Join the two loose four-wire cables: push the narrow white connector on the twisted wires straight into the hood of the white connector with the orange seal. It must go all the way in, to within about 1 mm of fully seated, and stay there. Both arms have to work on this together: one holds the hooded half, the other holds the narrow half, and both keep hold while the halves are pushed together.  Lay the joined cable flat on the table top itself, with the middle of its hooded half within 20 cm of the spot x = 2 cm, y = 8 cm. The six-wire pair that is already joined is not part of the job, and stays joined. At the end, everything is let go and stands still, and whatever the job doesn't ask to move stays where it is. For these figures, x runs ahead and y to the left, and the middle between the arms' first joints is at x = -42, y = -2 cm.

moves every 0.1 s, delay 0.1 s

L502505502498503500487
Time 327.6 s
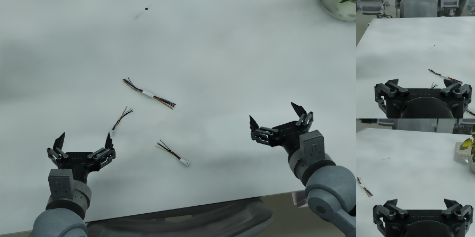C573 R551775339478560577596498529102e636733220 L445770325502557582600498499102e388726190

L504510505497506501487
L503520510495509502477e480480528
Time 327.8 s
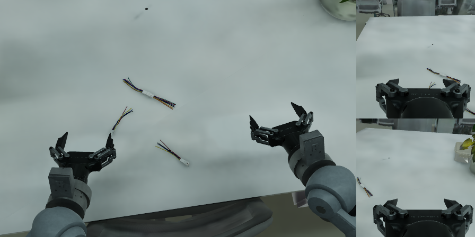C573 R551775339478560577596498529102e636733220 L446771325505559581600498496095e387725191

L506530511492512502484e477477536
L502535512492511503477
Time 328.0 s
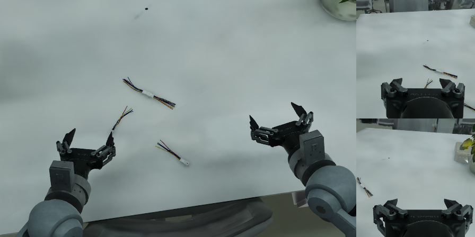C573 R551775339478560577596498529102e636733220 L448775327511562578599498488082e384722196

L502537510493510503485
L500529508495507502491e494494522
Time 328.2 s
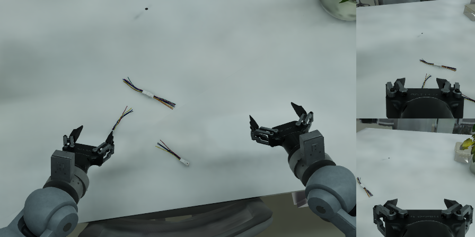C573 R551775339478560577596498529102e636733220 L449782329516566573598499479069e381721202

L500529507495507502484e493492523
L501532506495508503486
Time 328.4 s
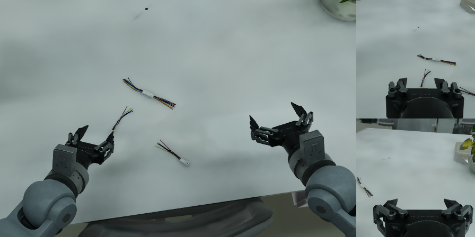C573 R551775339478560577596498529102e636733220 L450788331520569570597499474062e380721207

L499531505496506503490
L500525504497505502484e499500516
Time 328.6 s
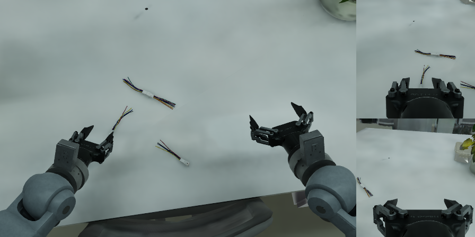C573 R551775339478560577596498529102e636733220 L450794332522572566595500468051e380721210

L500521503497504502486e497495517
L498518503497504502491
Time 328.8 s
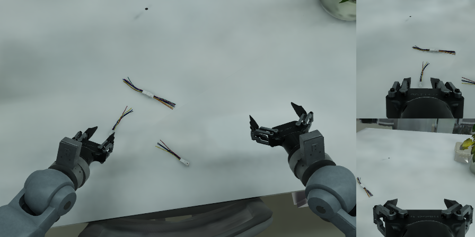C573 R551775339478560577596498529102e636733220 L451799333524573564594500465043e380721213

L499515502498503501500
L499512502498502501500
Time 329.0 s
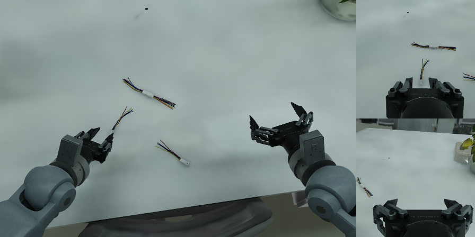C573 R551775339478560577596498529102e636733220 L451802333525575562593500462037e380721215

L500509500e497494511
L499507501499501501500e496491512
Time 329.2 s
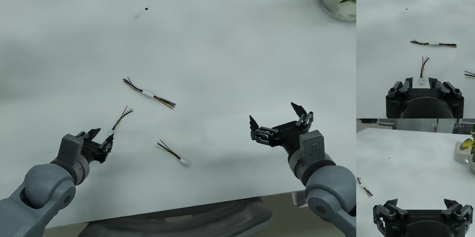C573 R551775339478560577596498529102e636733220 L451804333526575561592500461037e380721217

L498508501499502501500
L499508501
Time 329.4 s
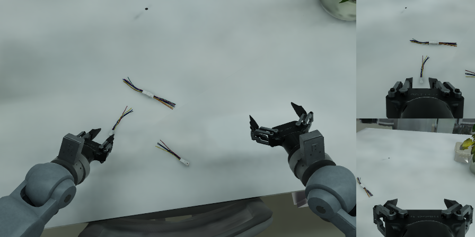C573 R551775339478560577596498529102e636733220 L451806333526576560592500460037e379720219

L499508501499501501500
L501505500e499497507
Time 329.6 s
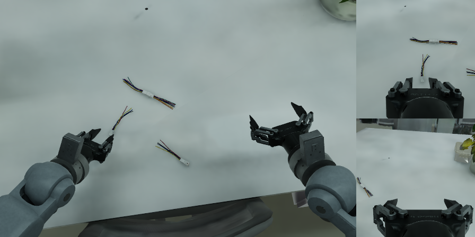C573 R551775339478560577596498529102e636733220 L451807333526576559591501459037e379720220

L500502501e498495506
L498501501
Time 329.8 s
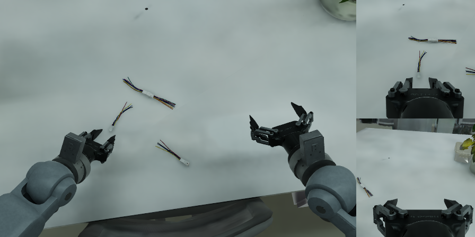C573 R551775339478560577596498529102e636733220 L452808333526577558591500458037e379719221

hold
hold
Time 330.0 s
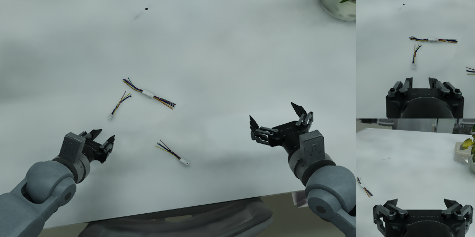C573 R551775339478560577596498529102e636733220 L451808334526577558591501458037e379719221

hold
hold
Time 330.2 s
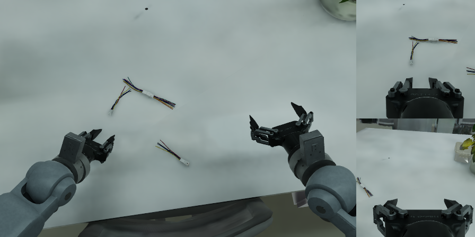C573 R551775339478560577596498529102e636733220 L451808334526577558591501459037e379719221

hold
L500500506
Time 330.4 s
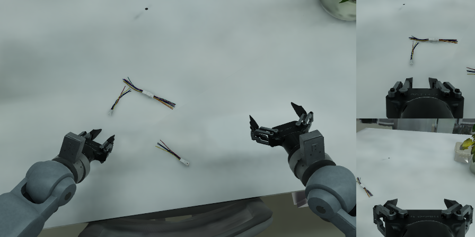C573 R551775339478560577596498529102e636733220 L451808334526577558591501459037e379719221

L500500512
L501500516
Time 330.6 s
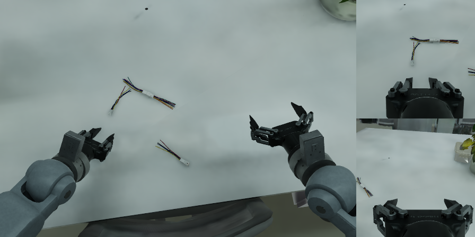C573 R551775339478560577596498529102e636733220 L451808335526577558591501459037e379720222

L501501516e502500515
L501501513e500497515
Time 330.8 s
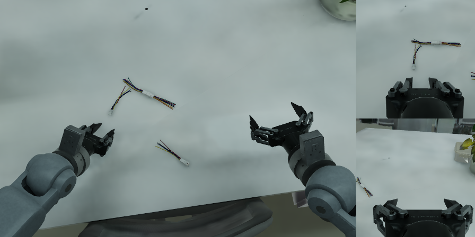C573 R551775339478560577596498529102e636733220 L451808338526577558591500459037e380721224

L500501510
L500501508
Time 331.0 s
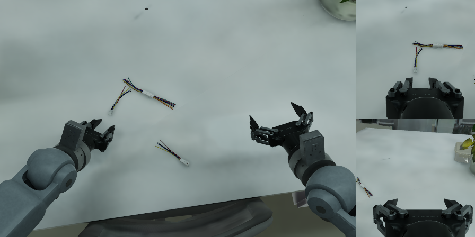C573 R551775339478560577596498529102e636733220 L451808341526577559591501459037e380720227

L501501506
L501501506e499495510
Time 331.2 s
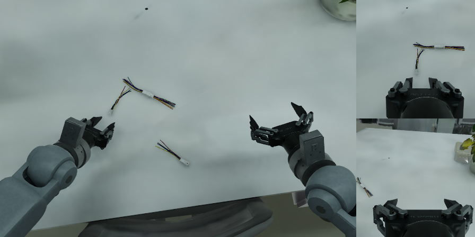C573 R551775339478560577596498529102e636733220 L451808343526577559591501459037e380721228

L501501506e499493511
L499500507
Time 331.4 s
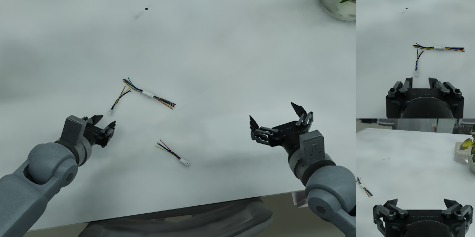C573 R551775339478560577596498529102e636733220 L452808344526577558591500459037e380720230

L499501505
L501501502
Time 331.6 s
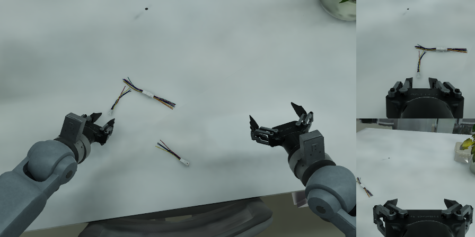C573 R551775339478560577596498529102e636733220 L451808345526577559591501459037e380719231

hold
hold
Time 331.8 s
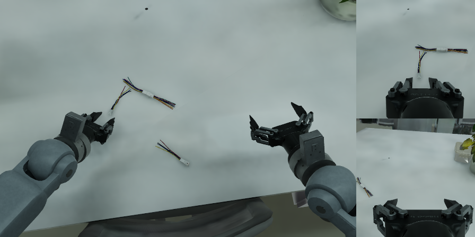C573 R551775339478560577596498529102e636733220 L451808345526577559591501459037e380720232

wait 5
L501502502500499500494
L500504505500499500494
L500503503
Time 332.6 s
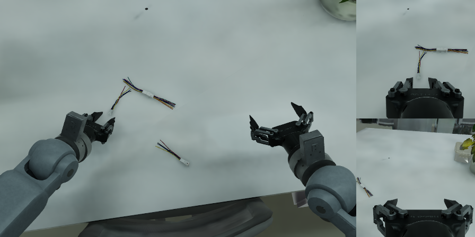C573 R551775339478560577596498529102e636733220 L451809346526577559591501459034e381720232

L498503503500500500493e498494507
L500504504500500500494e499493509
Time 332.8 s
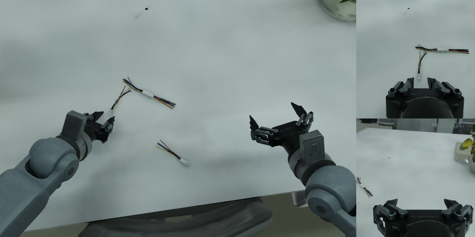C573 R551775339478560577596498529102e636733220 L452810347526577559591500459031e381720233

L497504504
L498505503500500500493
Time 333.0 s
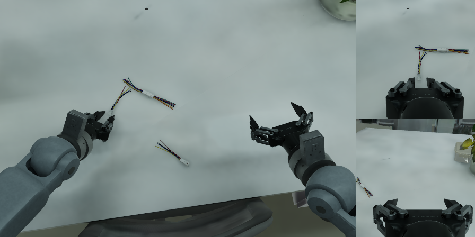C573 R551775339478560577596498529102e636733220 L451810347526577559591501459027e381719235

L501506504500500500494
L500505504
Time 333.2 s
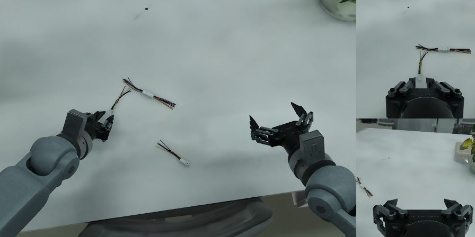C573 R551775339478560577596498529102e636733220 L451812348526577558591500459023e381720235

L500504503e499495507
L499503502e498493508
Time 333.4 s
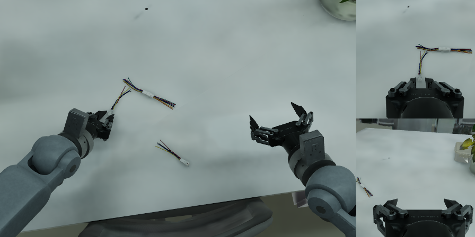C573 R551775339478560577596498529102e636733220 L452813349526577558591500459021e381720236

L498503502
L498503501
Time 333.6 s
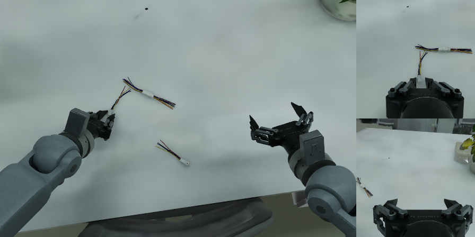C573 R551775339478560577596498529102e636733220 L452813349526577558591501459021e381719238

L500503502
L501503502
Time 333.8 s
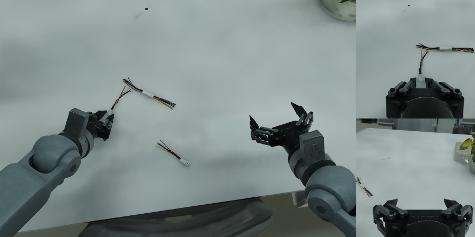C573 R551775339478560577596498529102e636733220 L452814349526577558591501459021e381719238

L500503501e499495506
L500500500
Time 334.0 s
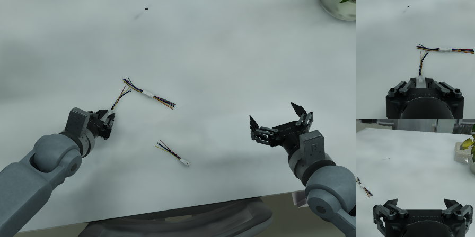C573 R551775339478560577596498529102e636733220 L452814350526577559591501459021e381719239

L500500500
hold
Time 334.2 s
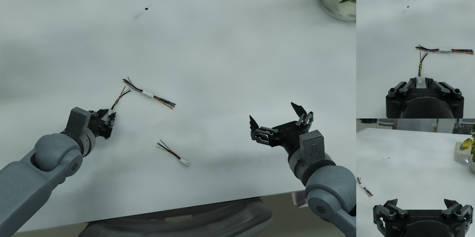C573 R551775339478560577596498529102e636733220 L452814350526577559591501459021e381718240

hold
hold
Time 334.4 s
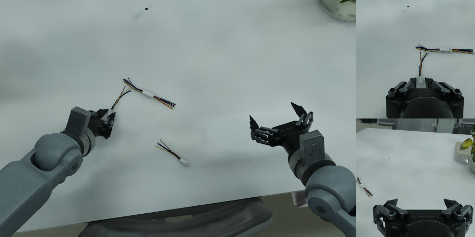C573 R551775339478560577596498529102e636733220 L452814350526577559591501459021e381718240

L500499500
hold
hold
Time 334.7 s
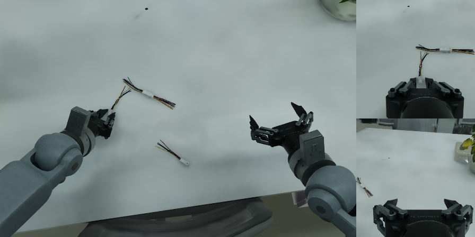C573 R551775339478560577596498529102e636733220 L452814350525577559591501459021e381718240

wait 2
L500499500501500499480
L500499500501500499480
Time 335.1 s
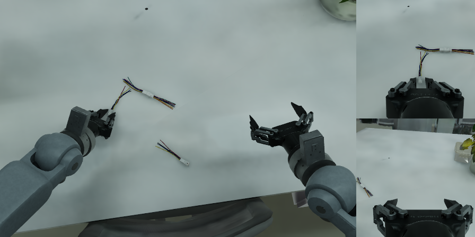C573 R551775339478560577596498529102e636733220 L452814350526577559591501459017e381718240

L499501499500500500489
L499501499500500500493
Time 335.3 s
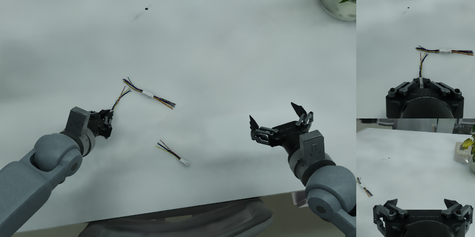C573 R551775339478560577596498529102e636733220 L453813350526576559591500459008e381718240

L499501499500500500493
L500501499500500500493
R498501499500498500486 L502495498
R496502498499496500486 L505489497
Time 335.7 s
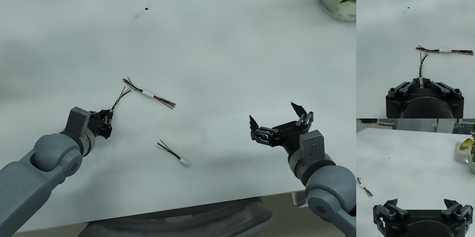C573 R551775339478560577596498529102e636733220 L452813350526576559591500459008e381718240

R495504496499495499477e519476517 L516481494500505500493
R494505495499493499484e523470522 L526476491501510500493
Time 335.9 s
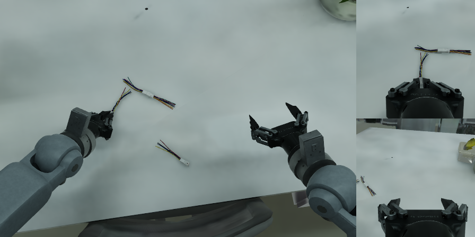C573 R549775338475560576595499532088e638730222 L454811349526577558591501458008e381717239

R495505496499494498490 L522479493501509499493
R494505496498494499484 L524485490500512499493e497487509
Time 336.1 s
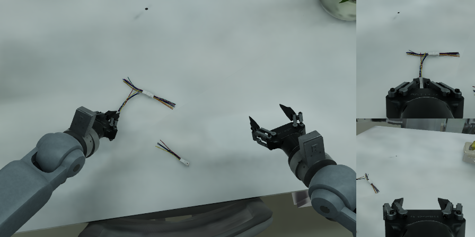C573 R548776337472561574593498537077e642725226 L459807347530577556588501452008e380715240

R491505495498492499486e513477519 L528487488500516500493e498485512
R496504497499495499491e514476520 L521490492501511500493
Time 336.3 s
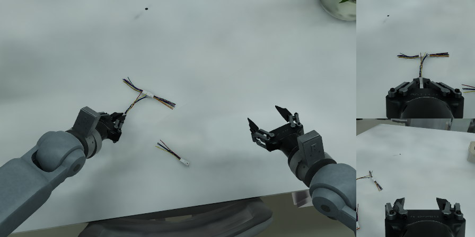C573 R547776336469561573592499540072e643724227 L462805345534577554584500446008e379713241

R496505497499495499484 L521493491501510500493
R493506495498494499486 L530494487500514500493
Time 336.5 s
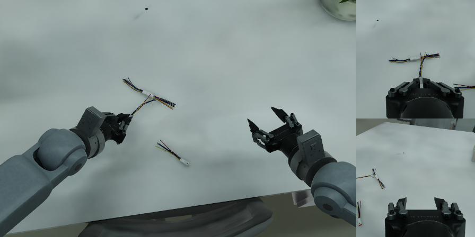C573 R545777335466562570590498544061e646718231 L468803343540577550578501437008e379711243

R495505497499495499490 L527493490500512499493
R495505497499494499485e506486513 L527494490501512499493e503493515
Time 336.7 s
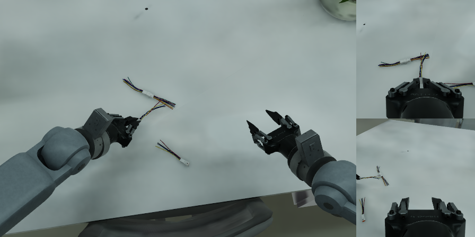C573 R544778334464563568588499548050e646716233 L474802340545577546571500430008e380711245

R493506496499493499486e507484515 L531496487501514500493e505492519
R495505497499495499491 L529496489501513500493
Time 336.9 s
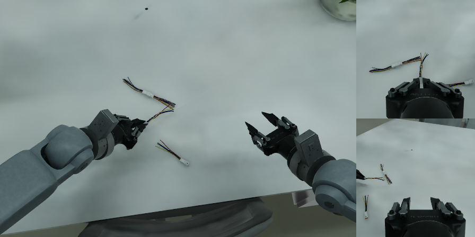C573 R542779333461564566585499552042e647714235 L479802338549577542565500424008e380710248

R495506497499495499500 L529498489500513500493
R493507496499493499500 L532499487500514500493
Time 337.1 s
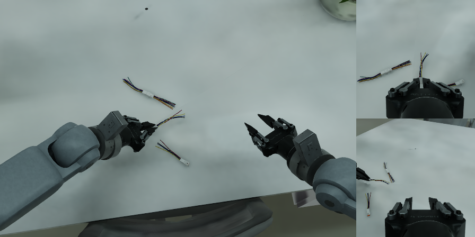C573 R541780333458565564583499555036e648713236 L485801335552577537557501418008e382709251

R495506497499494499500 L528499489500512499493
R495507497499495499500e502493510 L527502489500512499493
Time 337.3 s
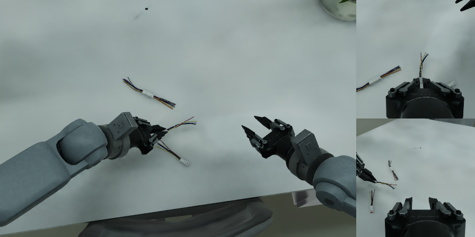C573 R539781332455565561580499559036e648712237 L492801332556577531549500413008e384710255

R494507496499494499500e502493511 L530504489501514500493e513496525
R495506497499494499500 L526502490501512500493e512494524
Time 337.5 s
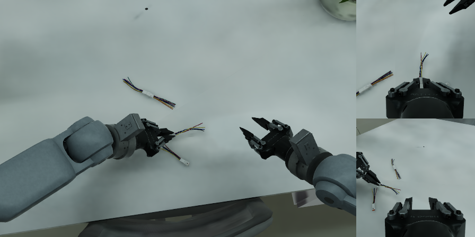C573 R538782331453566559578499563036e648712239 L498802329559577526540500409008e385710258

R495507497499494498500 L524505491501513500493
R493509496499493498500 L527509489500516500493
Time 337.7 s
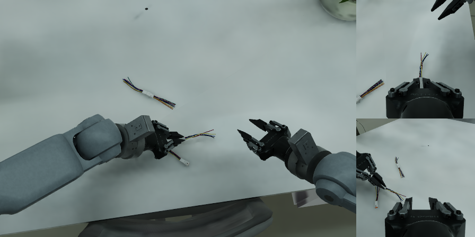C573 R537784330451567557575499566036e648711240 L503803327561576521532500405008e388709263

R494506497499495500500 L521506493500512500493
R496506498499496500500e501496509 L515507497501510500493
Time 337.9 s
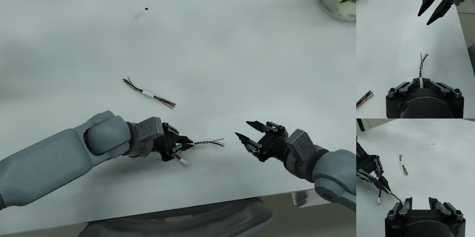C573 R535785329449567554572498570036e648712241 L509805324563576513521500402008e391710268

R495507497499495499500e501496510 L516509495500512500493
R496507497499494498500 L516509495500511500493
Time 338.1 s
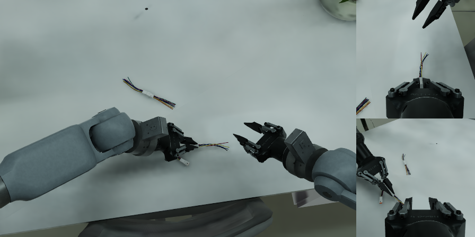C573 R534786328447568552569499572036e648711242 L512806323564576508513500401008e394710271

R498504499500497499500 L508505501501506500493
R497503500500498500500 L505506500500506500493
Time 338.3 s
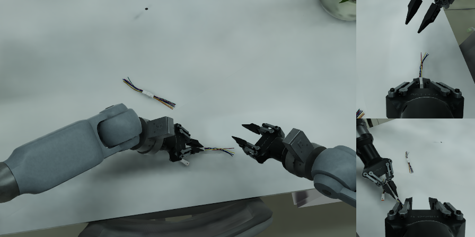C573 R533787327446569549567498575036e648711244 L515808322564576504506500400008e397711274

R496504498499497500500 L506506500500507500493
R497505498499497499500 L506506501501506500493
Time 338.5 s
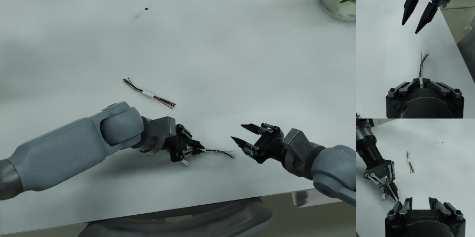C573 R533788327446569548565499576036e648712244 L516809321565576501501500400008e399711276

R498504499500497499500e500496508 L505506501501506500493
R497503499e501495508 L504504500500505500493
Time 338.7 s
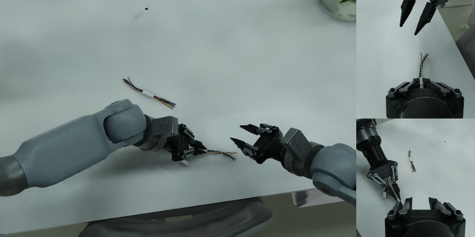C573 R532789327445569547564498577036e647712244 L517810321564576499498500400008e400711277

R499503500500498500500 L503504502500504500493
R498503499499497500500 L503505501501505500493
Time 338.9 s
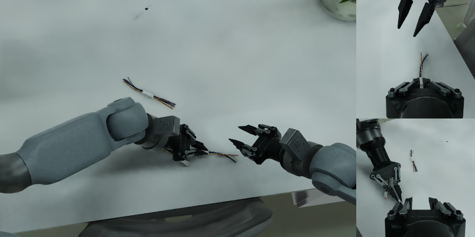C573 R531789326444569546562499578036e648711246 L518812320564576496494500400008e402712279

R499504499 L503506501501505500493
R499502500 L502503502500503500493
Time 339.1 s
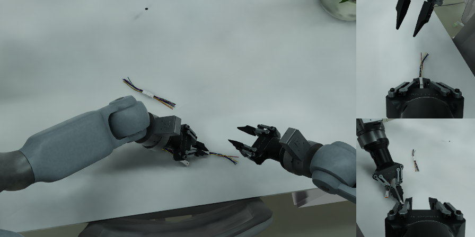C573 R531790326443569544561499579036e647711247 L518813320564576494490500401008e404712280

L500501503
L499500502
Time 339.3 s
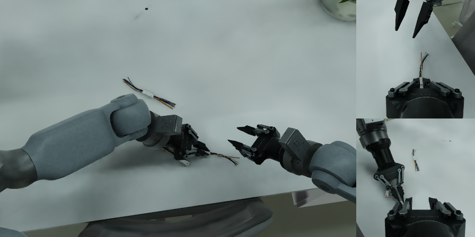C573 R531790326443570544561499579036e647711247 L519813320564576492488500401008e404712280

hold
hold
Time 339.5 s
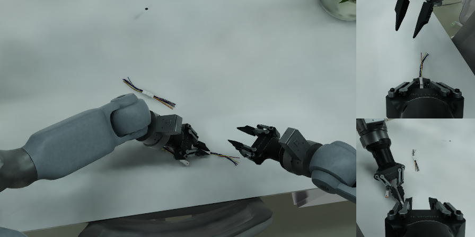C573 R531790326443570544561499579036e647711247 L519813320564576492488500401008e405712281

L500500501501500500515
L500500501500500500515
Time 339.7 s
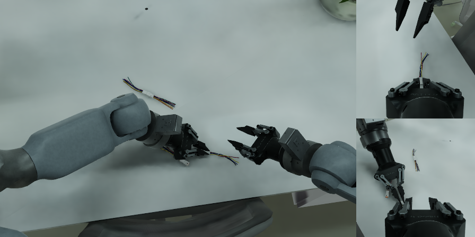C573 R531790326443570544561499579036e647711247 L519813320564576492488500401009e405712281

L500500500500500500512
hold
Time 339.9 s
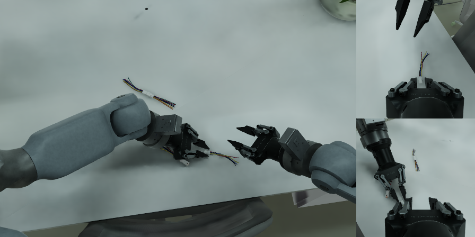C573 R531790326443570544561499580036e647712247 L518814320564577493488500401020e405712281

hold
hold
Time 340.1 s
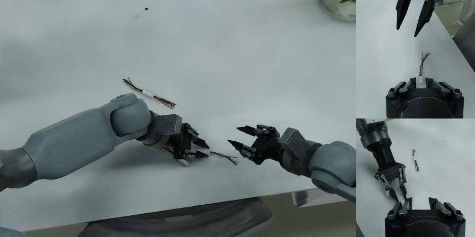C573 R531790326443570544561499579036e647712247 L518814321564577493488500401022e404712281

hold
R497503498500496499500 L499493499
R493506496499492498500 L498487499
R488513493498486498500 L488481499500507499506
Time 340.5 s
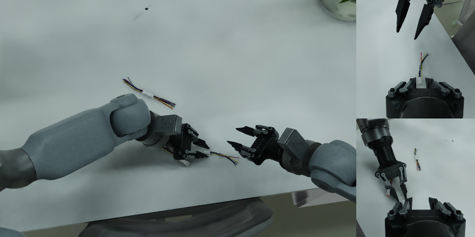C573 R530791325442570541557499582036e647712248 L518812320564577493488500401022e404711280

R484517492498482498500 L479479497500514499506
R486522493498483497500 L469490501501515501507
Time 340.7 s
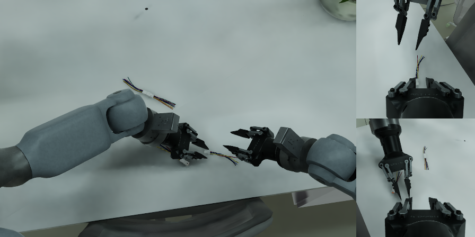C573 R527794323439572533547499588036e645715250 L516808319564576487480500402025e403708281

R489521496499486498500 L470500500501514501505
R491518496499489498500e493505519 L474504499500511501500
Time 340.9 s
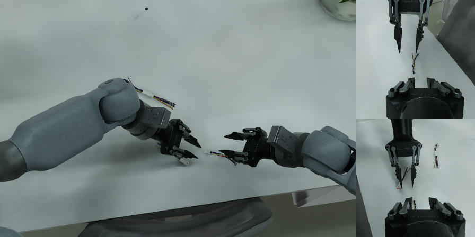C573 R524798321437573525536499593036e643718254 L510806318562576481469501405029e402705281

R494515498499491498500e494502518 L479505500500509501500
R495513498500492499500 L484506500500508500500
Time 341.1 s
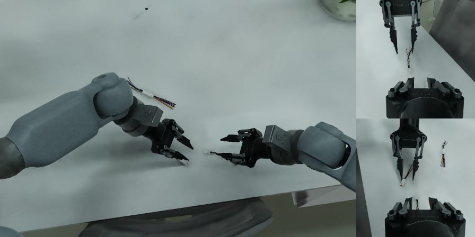C573 R523802320436575520528499596036e642719257 L505806317560576476462501408031e402705282

R496511499500494499500 L487506500500507500500
R497510498499494499500 L489505501500506501500
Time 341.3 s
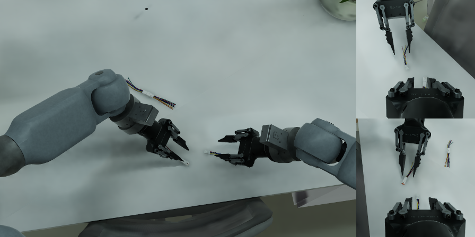C573 R522805320436575516523499597036e640720259 L502807317559576472457501410031e403704282

R497507499499495499500 L492504500500504501500
R498507500500496499500 L494503501500504500506
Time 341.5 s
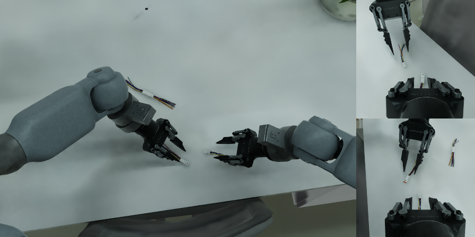C573 R521806319436576513519499598036e639721261 L501808317557576470453500412031e404704283

R498506499500496500500 L493504500500504500506
R498507499499496500500 L494504500500504500500
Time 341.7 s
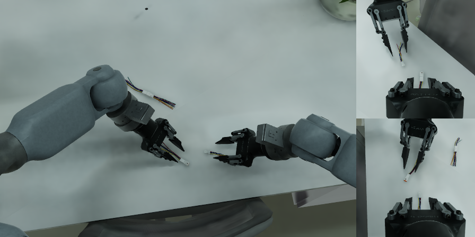C573 R521808319436576511516499599036e638722262 L500808317557576468451500413034e404704283

R499507499499497499500 L494504499500504500500
R499503500e499497506 L497503500
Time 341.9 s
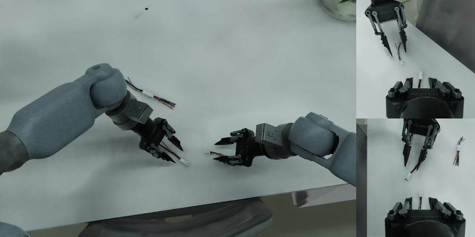C573 R521809319436577509514499599036e638722263 L498809317556576467448501415036e405705284

Re501495504 L498502500
hold
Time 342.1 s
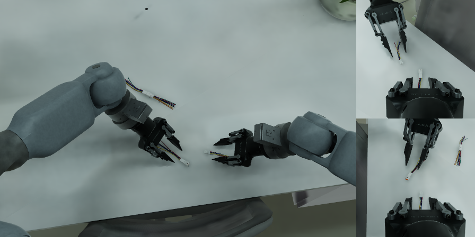C573 R520810319437577509513500599036e637722264 L498809317556576466447501415036e405705284

hold
hold
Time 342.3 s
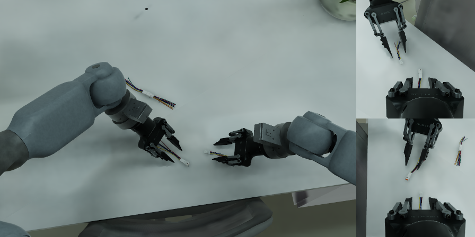C573 R521810319437577509513499599036e637722265 L498809317555576466447501415036e405705284

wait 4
R498502500500500500491 L502501499500500501492
R496504501500500500491 L503501498500500501492
R495505501500500501494 L504500498500499500494
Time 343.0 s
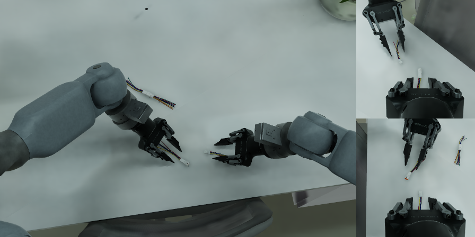C573 R521810319437577509513500599032e637722265 L498810316555576466447500415032e405705284

R495506501500501500490 L503500499500499499490
R496507501500501500491 L502501499500499500492
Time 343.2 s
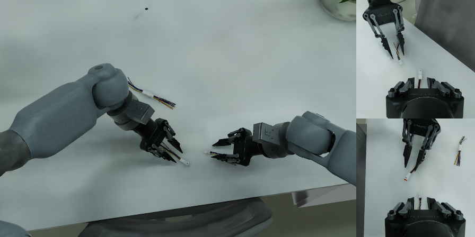C573 R520811320436577509514499599027e637723265 L499810316555576466447500415028e406705284

R495506498500500500494 L501500500500499500494
R497505498 L501501500
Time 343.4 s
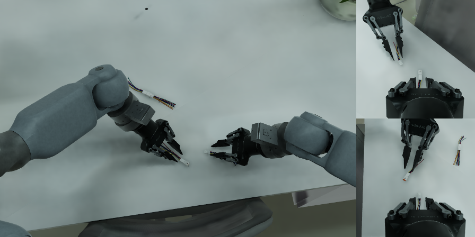C573 R519812320436576510514499599021e636723265 L499810316555576466448500415022e406705284

R497505498 L501502500
R498505498 L501503499
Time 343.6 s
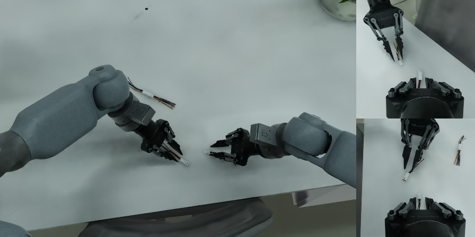C573 R519813320436576510514499599020e636724265 L499810316555576466448500415021e406705284

R498505498e499498505 L501503499
R497504498e499498505 L501503499
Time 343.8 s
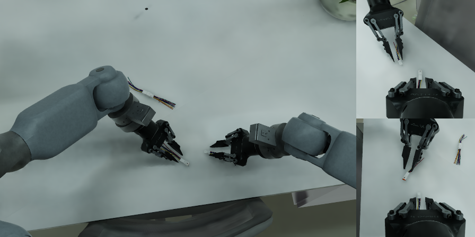C573 R518813320436577510514499599020e635724266 L499811315555576466448500415021e406706284

R498503500 L502503500
R500500500 L500500500
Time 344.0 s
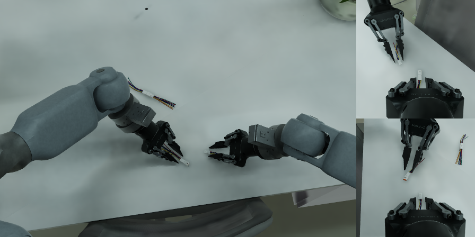C573 R518814320436576510514499599020e635724267 L500811315555576466448500415021e406706284

R500500500 L500500500
hold
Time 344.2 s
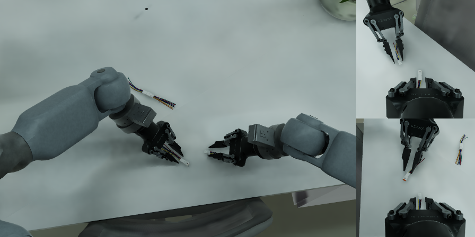C573 R518814320436576510514499599020e635724267 L500812315555576466448500415021e406706284

hold
hold
R500499499
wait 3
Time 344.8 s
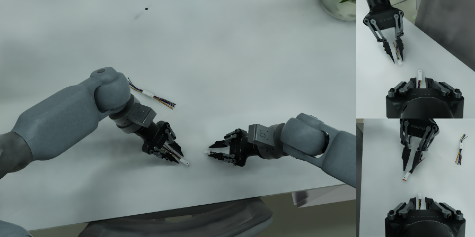C573 R518814320437577510514499599020e635724267 L500812315555576467448500415021e406706284

hold
R499499499 L500502500
L501504500501500501500
L501505500
R499500500 L502503498
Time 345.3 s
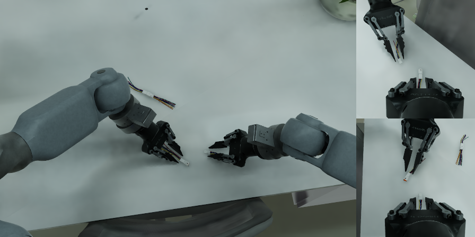C573 R518813320436577510514499599020e635724267 L500813316555577467448501414021e406706284

L503503498
L503504498
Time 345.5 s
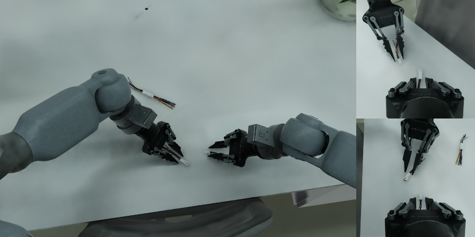C573 R518814320437577510514499599020e635724267 L500813315555577467448501414021e406706284

L502504498
L501504499
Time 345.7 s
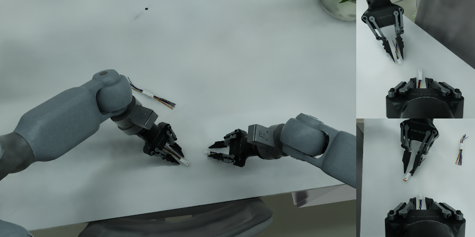C573 R518813320437577510514499599020e635724267 L500814315555577467448501415021e406707284

L502504499
R500500500 L500500500
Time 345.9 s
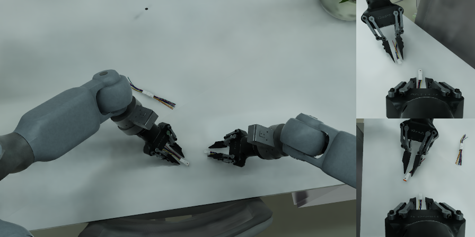C573 R518813320437577510514499599020e635724267 L501814315555577467448501415021e406707284

L500500500
hold
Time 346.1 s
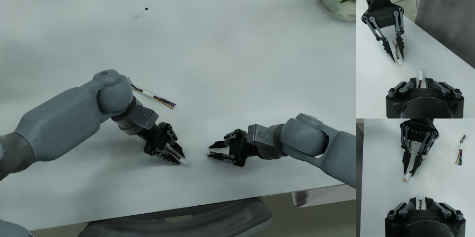C573 R518813320437577510514499599020e635724267 L501814315555577467448501415021e407707285

hold
hold
L500499500
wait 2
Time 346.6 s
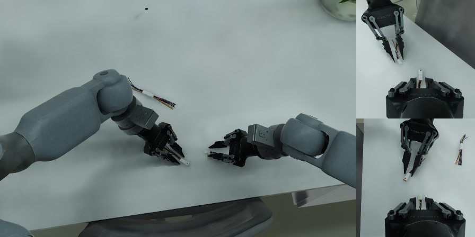C573 R518813320437577510514499599020e635724267 L501814315555577467448500415021e407707285

hold
hold
R500500500500500500479 L500499500500500499480
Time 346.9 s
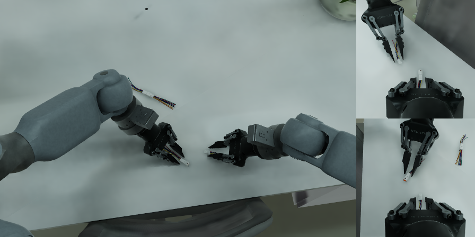C573 R517813320437577510514499599020e635724267 L501814315555577467448500415021e407707285

R500500500500500500479 L500499500500500499480
R500500500500500500489 L500500500500500500489
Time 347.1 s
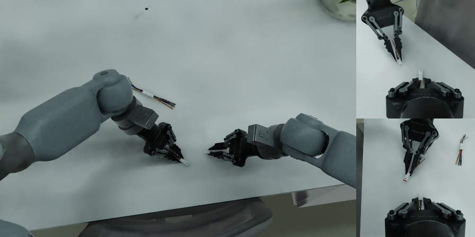C573 R517813320437577510514499599009e635724267 L501814315555577467448501415011e407707285

R500500500500500500492 L500500500500500500492
R500500500500500500492 L500500500500500500492
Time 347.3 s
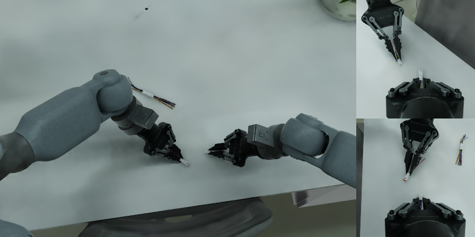C573 R517813320437577510514499599008e635724267 L501814315555577467448501415009e407707285

R500500500500500500492 L500500500500500500492
R500495500 L500497500
R500491500 L500493501
R498483499500504500492 L500488503
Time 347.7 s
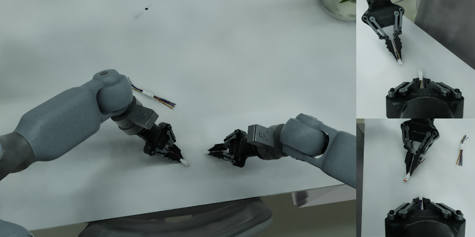C573 R517813319436577509514499599008e635723267 L501813315555577467448500415009e406706285

R496478499501508500492 L499485504500499500492
R491485494501510500492 L497486508500495500492
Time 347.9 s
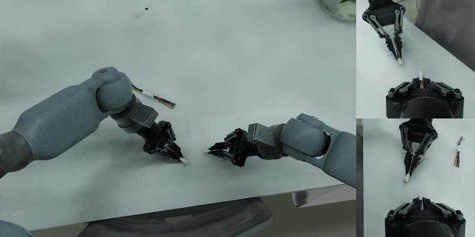C573 R517809320437577512518499598008e636723266 L500810316555577467448500415009e406705284

R490495491500511500492 L496489511501493500492
R491500491499508500492e500502498 L497493509501495500492
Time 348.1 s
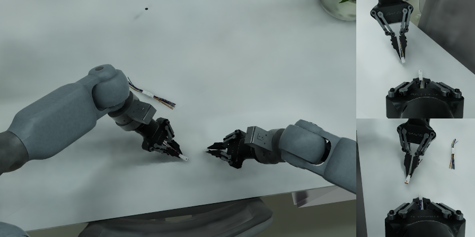C573 R516807319439577518527498596008e637723264 L500808317556577470452500412010e404704284

R490501495500506501492e498501503 L499497508500496499492
R492502499501505500492 L500502508500496499492
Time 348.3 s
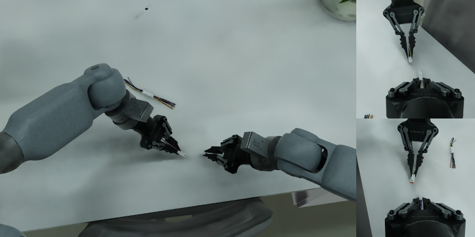C573 R514807318439577521532499595008e637724263 L499807319557577472455501411010e403703283

R491503497500504500492 L498504508500495500492
R492503497499504500492 L498504506500496500492
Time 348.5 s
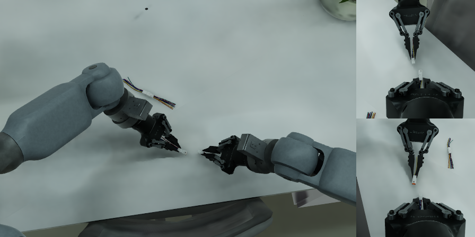C573 R512808318440576524536499593008e636725264 L499807321559577473457501410010e403704282

R492501500 L500503505500496500492
R492499502e497496512 L501504504500496500492
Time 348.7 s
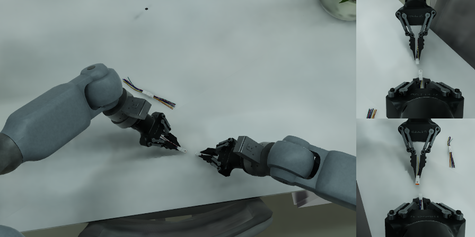C573 R511808317441577525538499592008e635726264 L499808322559577475460501408010e402704282

R494499503e498493515 L501503502
R499500503 L501502500
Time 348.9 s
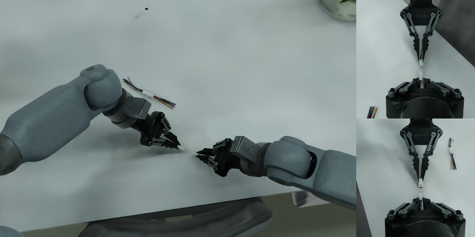C573 R509808317441576525539500592008e634726266 L499808323560577477462502408010e402704282

hold
hold
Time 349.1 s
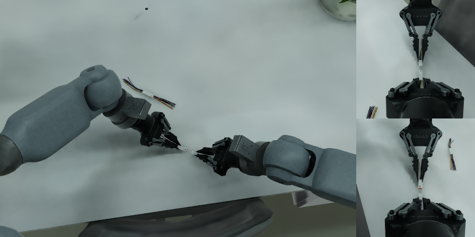C573 R509808318441577525538500592008e634725267 L499808323560577477462502407010e402705282

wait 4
R498500501
R495499502
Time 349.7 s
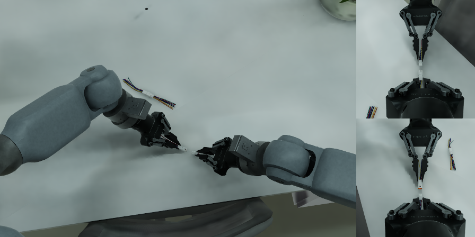C573 R509808318441577525538499592008e634725267 L499809323560577477462501407010e402705282

R493499502
R493499503e497495512
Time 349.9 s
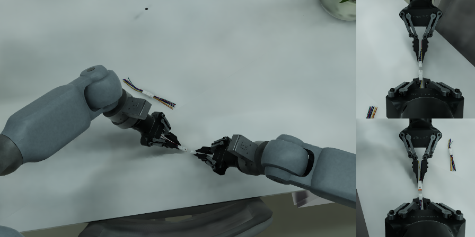C573 R508808318441577525538499592008e633725268 L499809323560577477462501407009e402705282

R495500503e498492514
R497500502
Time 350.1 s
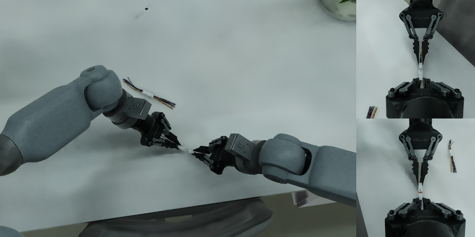C573 R506808319441577525539500592008e633725270 L499809323560577477462501407009e402705282

R497500501
R497500500
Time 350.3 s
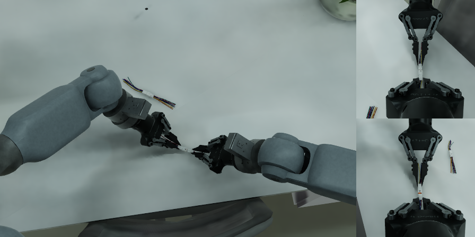C573 R506808319441577525538499592008e632724272 L499809323560577477462501407009e402705282

R498500501e499493510
R497500501e499491512
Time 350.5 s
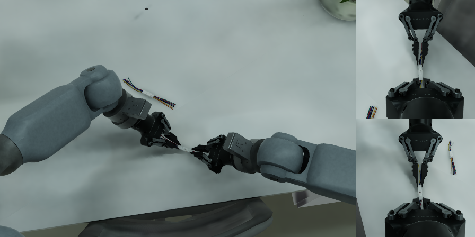C573 R505808319441577525539499592008e632724273 L499809323560577477462501407009e402705282

R497499502
R496499502
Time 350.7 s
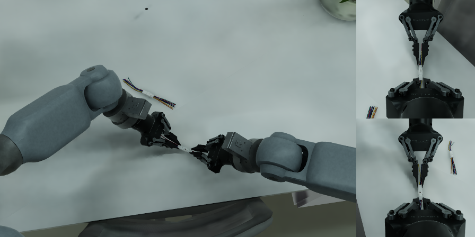C573 R505808320441577525539499592008e632722275 L499809323560577477462501407010e402705282

R496499501
R497499500e499496505
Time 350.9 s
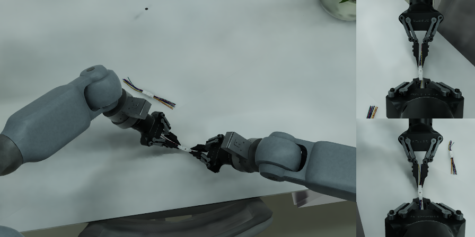C573 R505808320441577525539499592008e631722275 L499809323560577477463501407010e402705282

R498499500e499496505
R498498500
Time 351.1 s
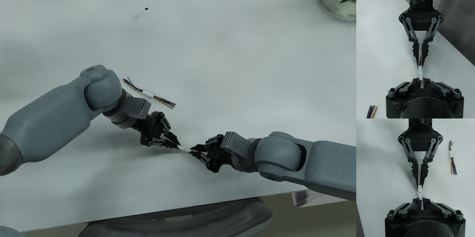C573 R505808320441577525539499592008e631722276 L499809323560577477463501407010e402705282

R498498500
R498498500
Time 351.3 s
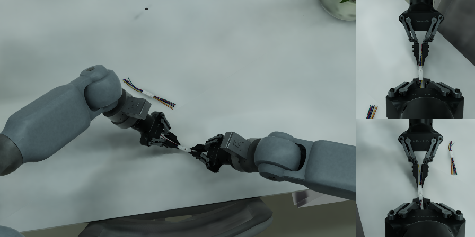C573 R505808320441577525538499592008e631721276 L499809323560577477463501407010e402705282

R498498500
R498498500
R499499500
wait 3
R497498501 L502499499
R494497502 L505498498
R492497504 L507497497
R490495505e495494513 L509496497
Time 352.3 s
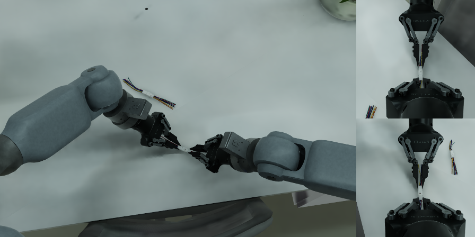C573 R504809320442577525539499592008e631721277 L499809323559577477463501407010e402705282

R491494504e496491514 L510495496
R492494503 L511495495
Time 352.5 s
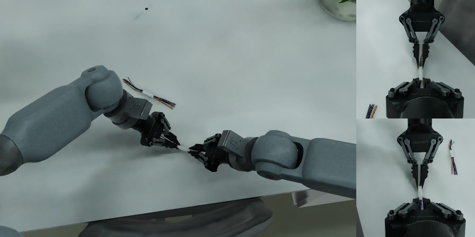C573 R504809320442578525539500592008e630720279 L499809323559578478464501407010e402705282

R495496501 L507497496
R497496500 L504497497
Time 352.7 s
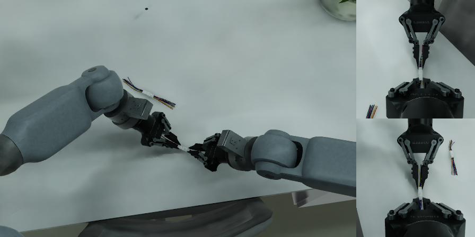C573 R504809320443578525539499592008e630719280 L499809323559578478464501407010e402704282

R498496500e501490507 L505497497
R500498499e501488508 L502498499
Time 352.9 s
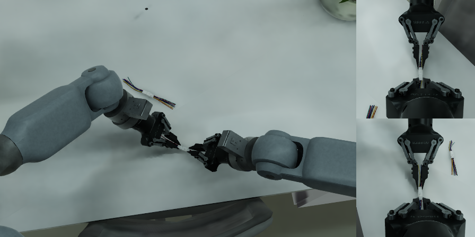C573 R504808320442578525539500592008e630719280 L499809323559578478463501407010e402704282

R503499499 L500500501
R502499499 L500500501
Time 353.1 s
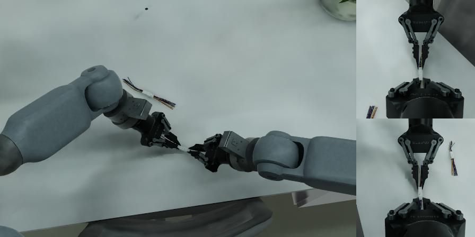C573 R504808320441577525539499592008e630717282 L499808323560577477462501407010e402704282

hold
hold
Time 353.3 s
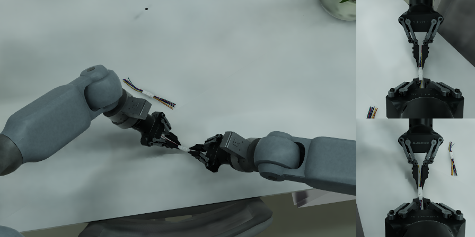C573 R504808320441577525539499592008e631716282 L499808323560577477462502407010e402705282

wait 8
R500504500 L499505500
R500508500 L499508500
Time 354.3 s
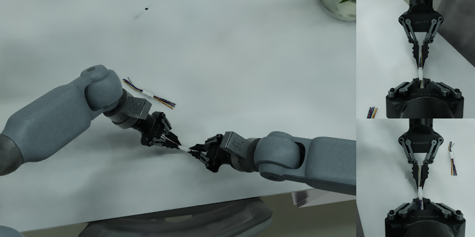C573 R504808320441577525538499592008e631716282 L500808323560576477462502407010e403705282

R500509499 L498510500
R500508499 L498508500
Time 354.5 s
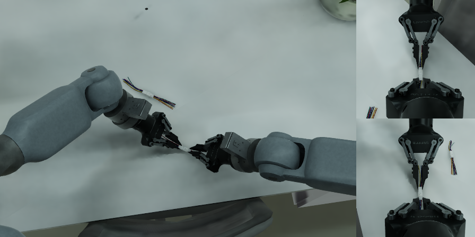C573 R504809320441577526538499592008e630716282 L500810323560576477462502407010e403706282

R500508499e497497507 L498508500
R499509499e496496508 L498509500
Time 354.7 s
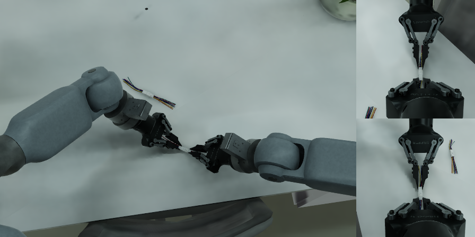C573 R504810320441577526538499592008e630717282 L500811323560576477462502407010e403706282

R500508500 L498509500
R500505500 L498505501
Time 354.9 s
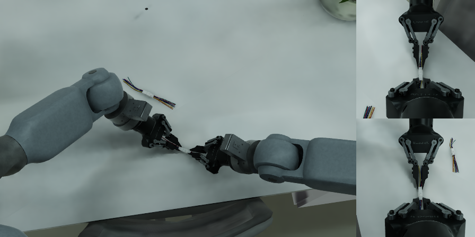C573 R504812320441577525538499592008e629716283 L500813323560576477462501407010e404707282

R500502500 L498502501
L498502500
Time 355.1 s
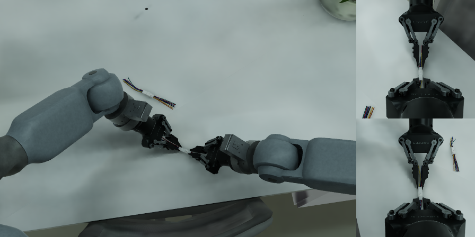C573 R504813320441577525538499592008e629716284 L500813323560576477462501407010e404707282

L498501500
L498501500
L498501500
L498501500
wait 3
R500500500500500500520 L499501500500499500520
R500500500500500500520 L499501500500499500520
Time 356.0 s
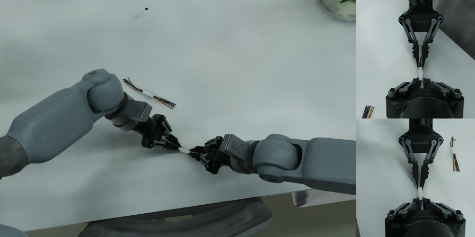C573 R504813320441577525538499592009e629716284 L499814323560577477462502407011e404707282

R501501500500500500516 L500499500499500500516
R501501501500500500505 L501500498499501500505
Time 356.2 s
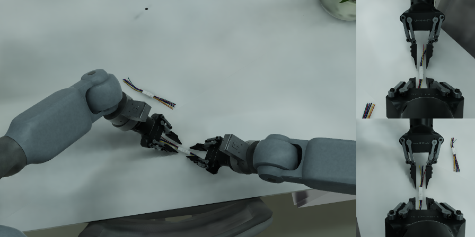C573 R504813320441576525538499592024e629716284 L499814323560577478463502407026e404707282

L502500499
R502501501 L502500499
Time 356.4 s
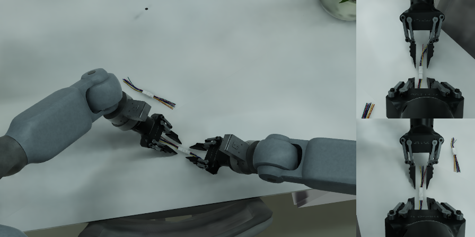C573 R504813320440576525538500592027e629716284 L499814323560577477463501407028e404707282

L502500499
R504492499 L499491500
R506483498 L496482501
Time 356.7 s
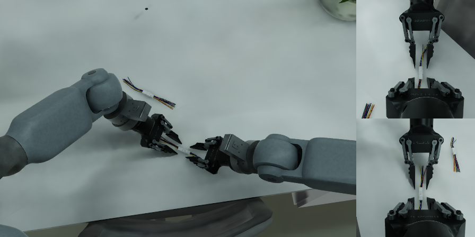C573 R504813319441577525538499592027e629715283 L499813323560577477463501407028e404707282

R513468495 L487467508
R520458492 L481457512
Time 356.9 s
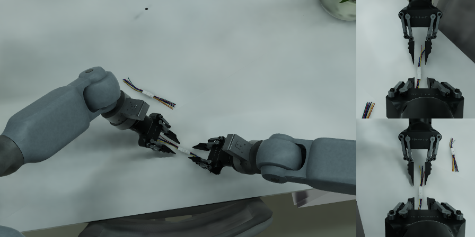C573 R506809319441577525538500592027e632713282 L497810323559577476462500407028e402705281

R524459490 L478458515
R523463490 L479463512
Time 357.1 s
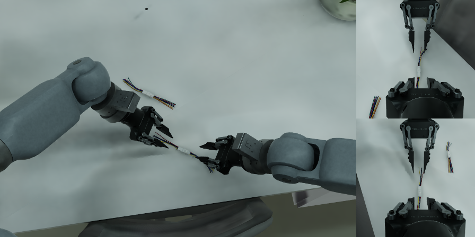C573 R511801317441577525538500592027e637708278 L492802325559577476463500407028e399701280

R513478494e512480488 L488479507
R503491499e503491499 L498491504
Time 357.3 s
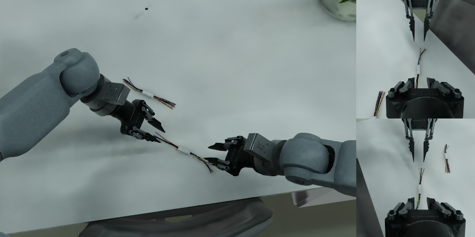C573 R515795315441577525538500592027e641703274 L488796327559577477463501407028e397698279

L503497500
L503497500
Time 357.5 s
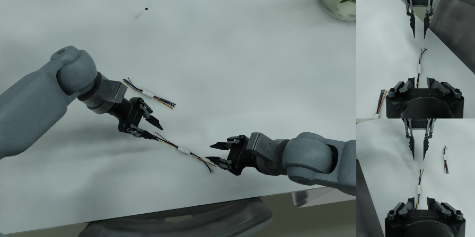C573 R516794315441577525538499592027e641701274 L487795328560577477463501407028e396697278

L502497500
L502498500
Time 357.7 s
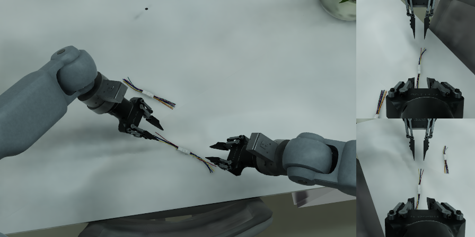C573 R516794315441577525538499592027e641701274 L487795327560577477463501407028e396697278

L501498501
hold
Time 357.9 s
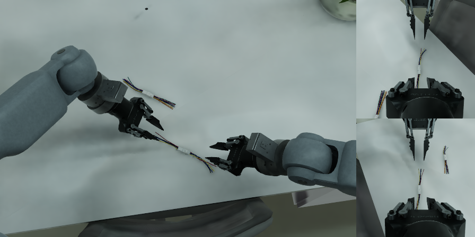C573 R516793315441576525538499592027e641701274 L487795327560577477463501407028e396697278

hold
hold
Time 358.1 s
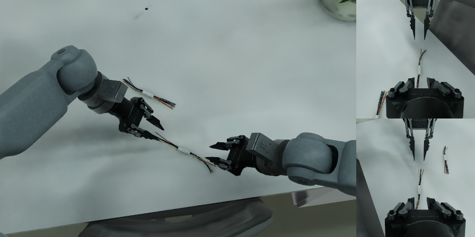C573 R516793315441576525538499592027e641701274 L488794327560577477463501407028e396697279

hold
hold
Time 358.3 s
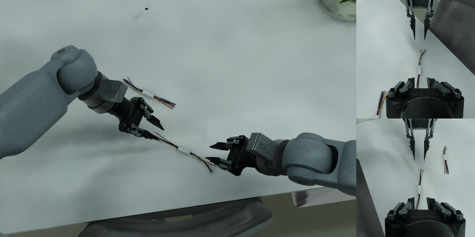C573 R516793315441576525538499592027e641701274 L488794328560577477462501407028e396697279

hold
hold
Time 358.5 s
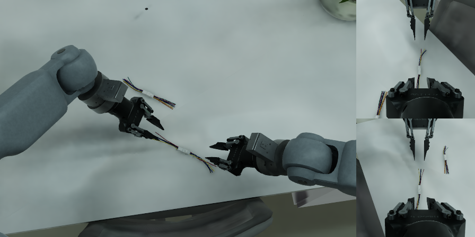C573 R516793315441576525538499592027e641701274 L488794328560577477462501407028e396697279

hold
hold
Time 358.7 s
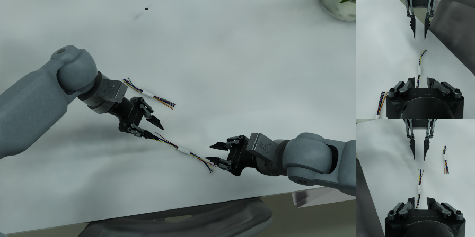C573 R516793315441576525538499592027e641701274 L488794328560577477463501407028e396697279

hold
hold
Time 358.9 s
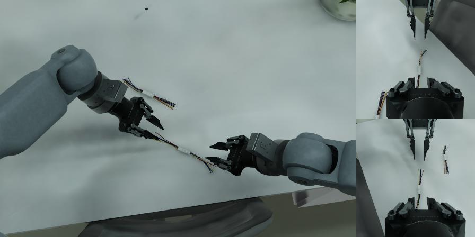C573 R516793315441576525538499592027e641701274 L488794328560577477463501407028e396697279

done
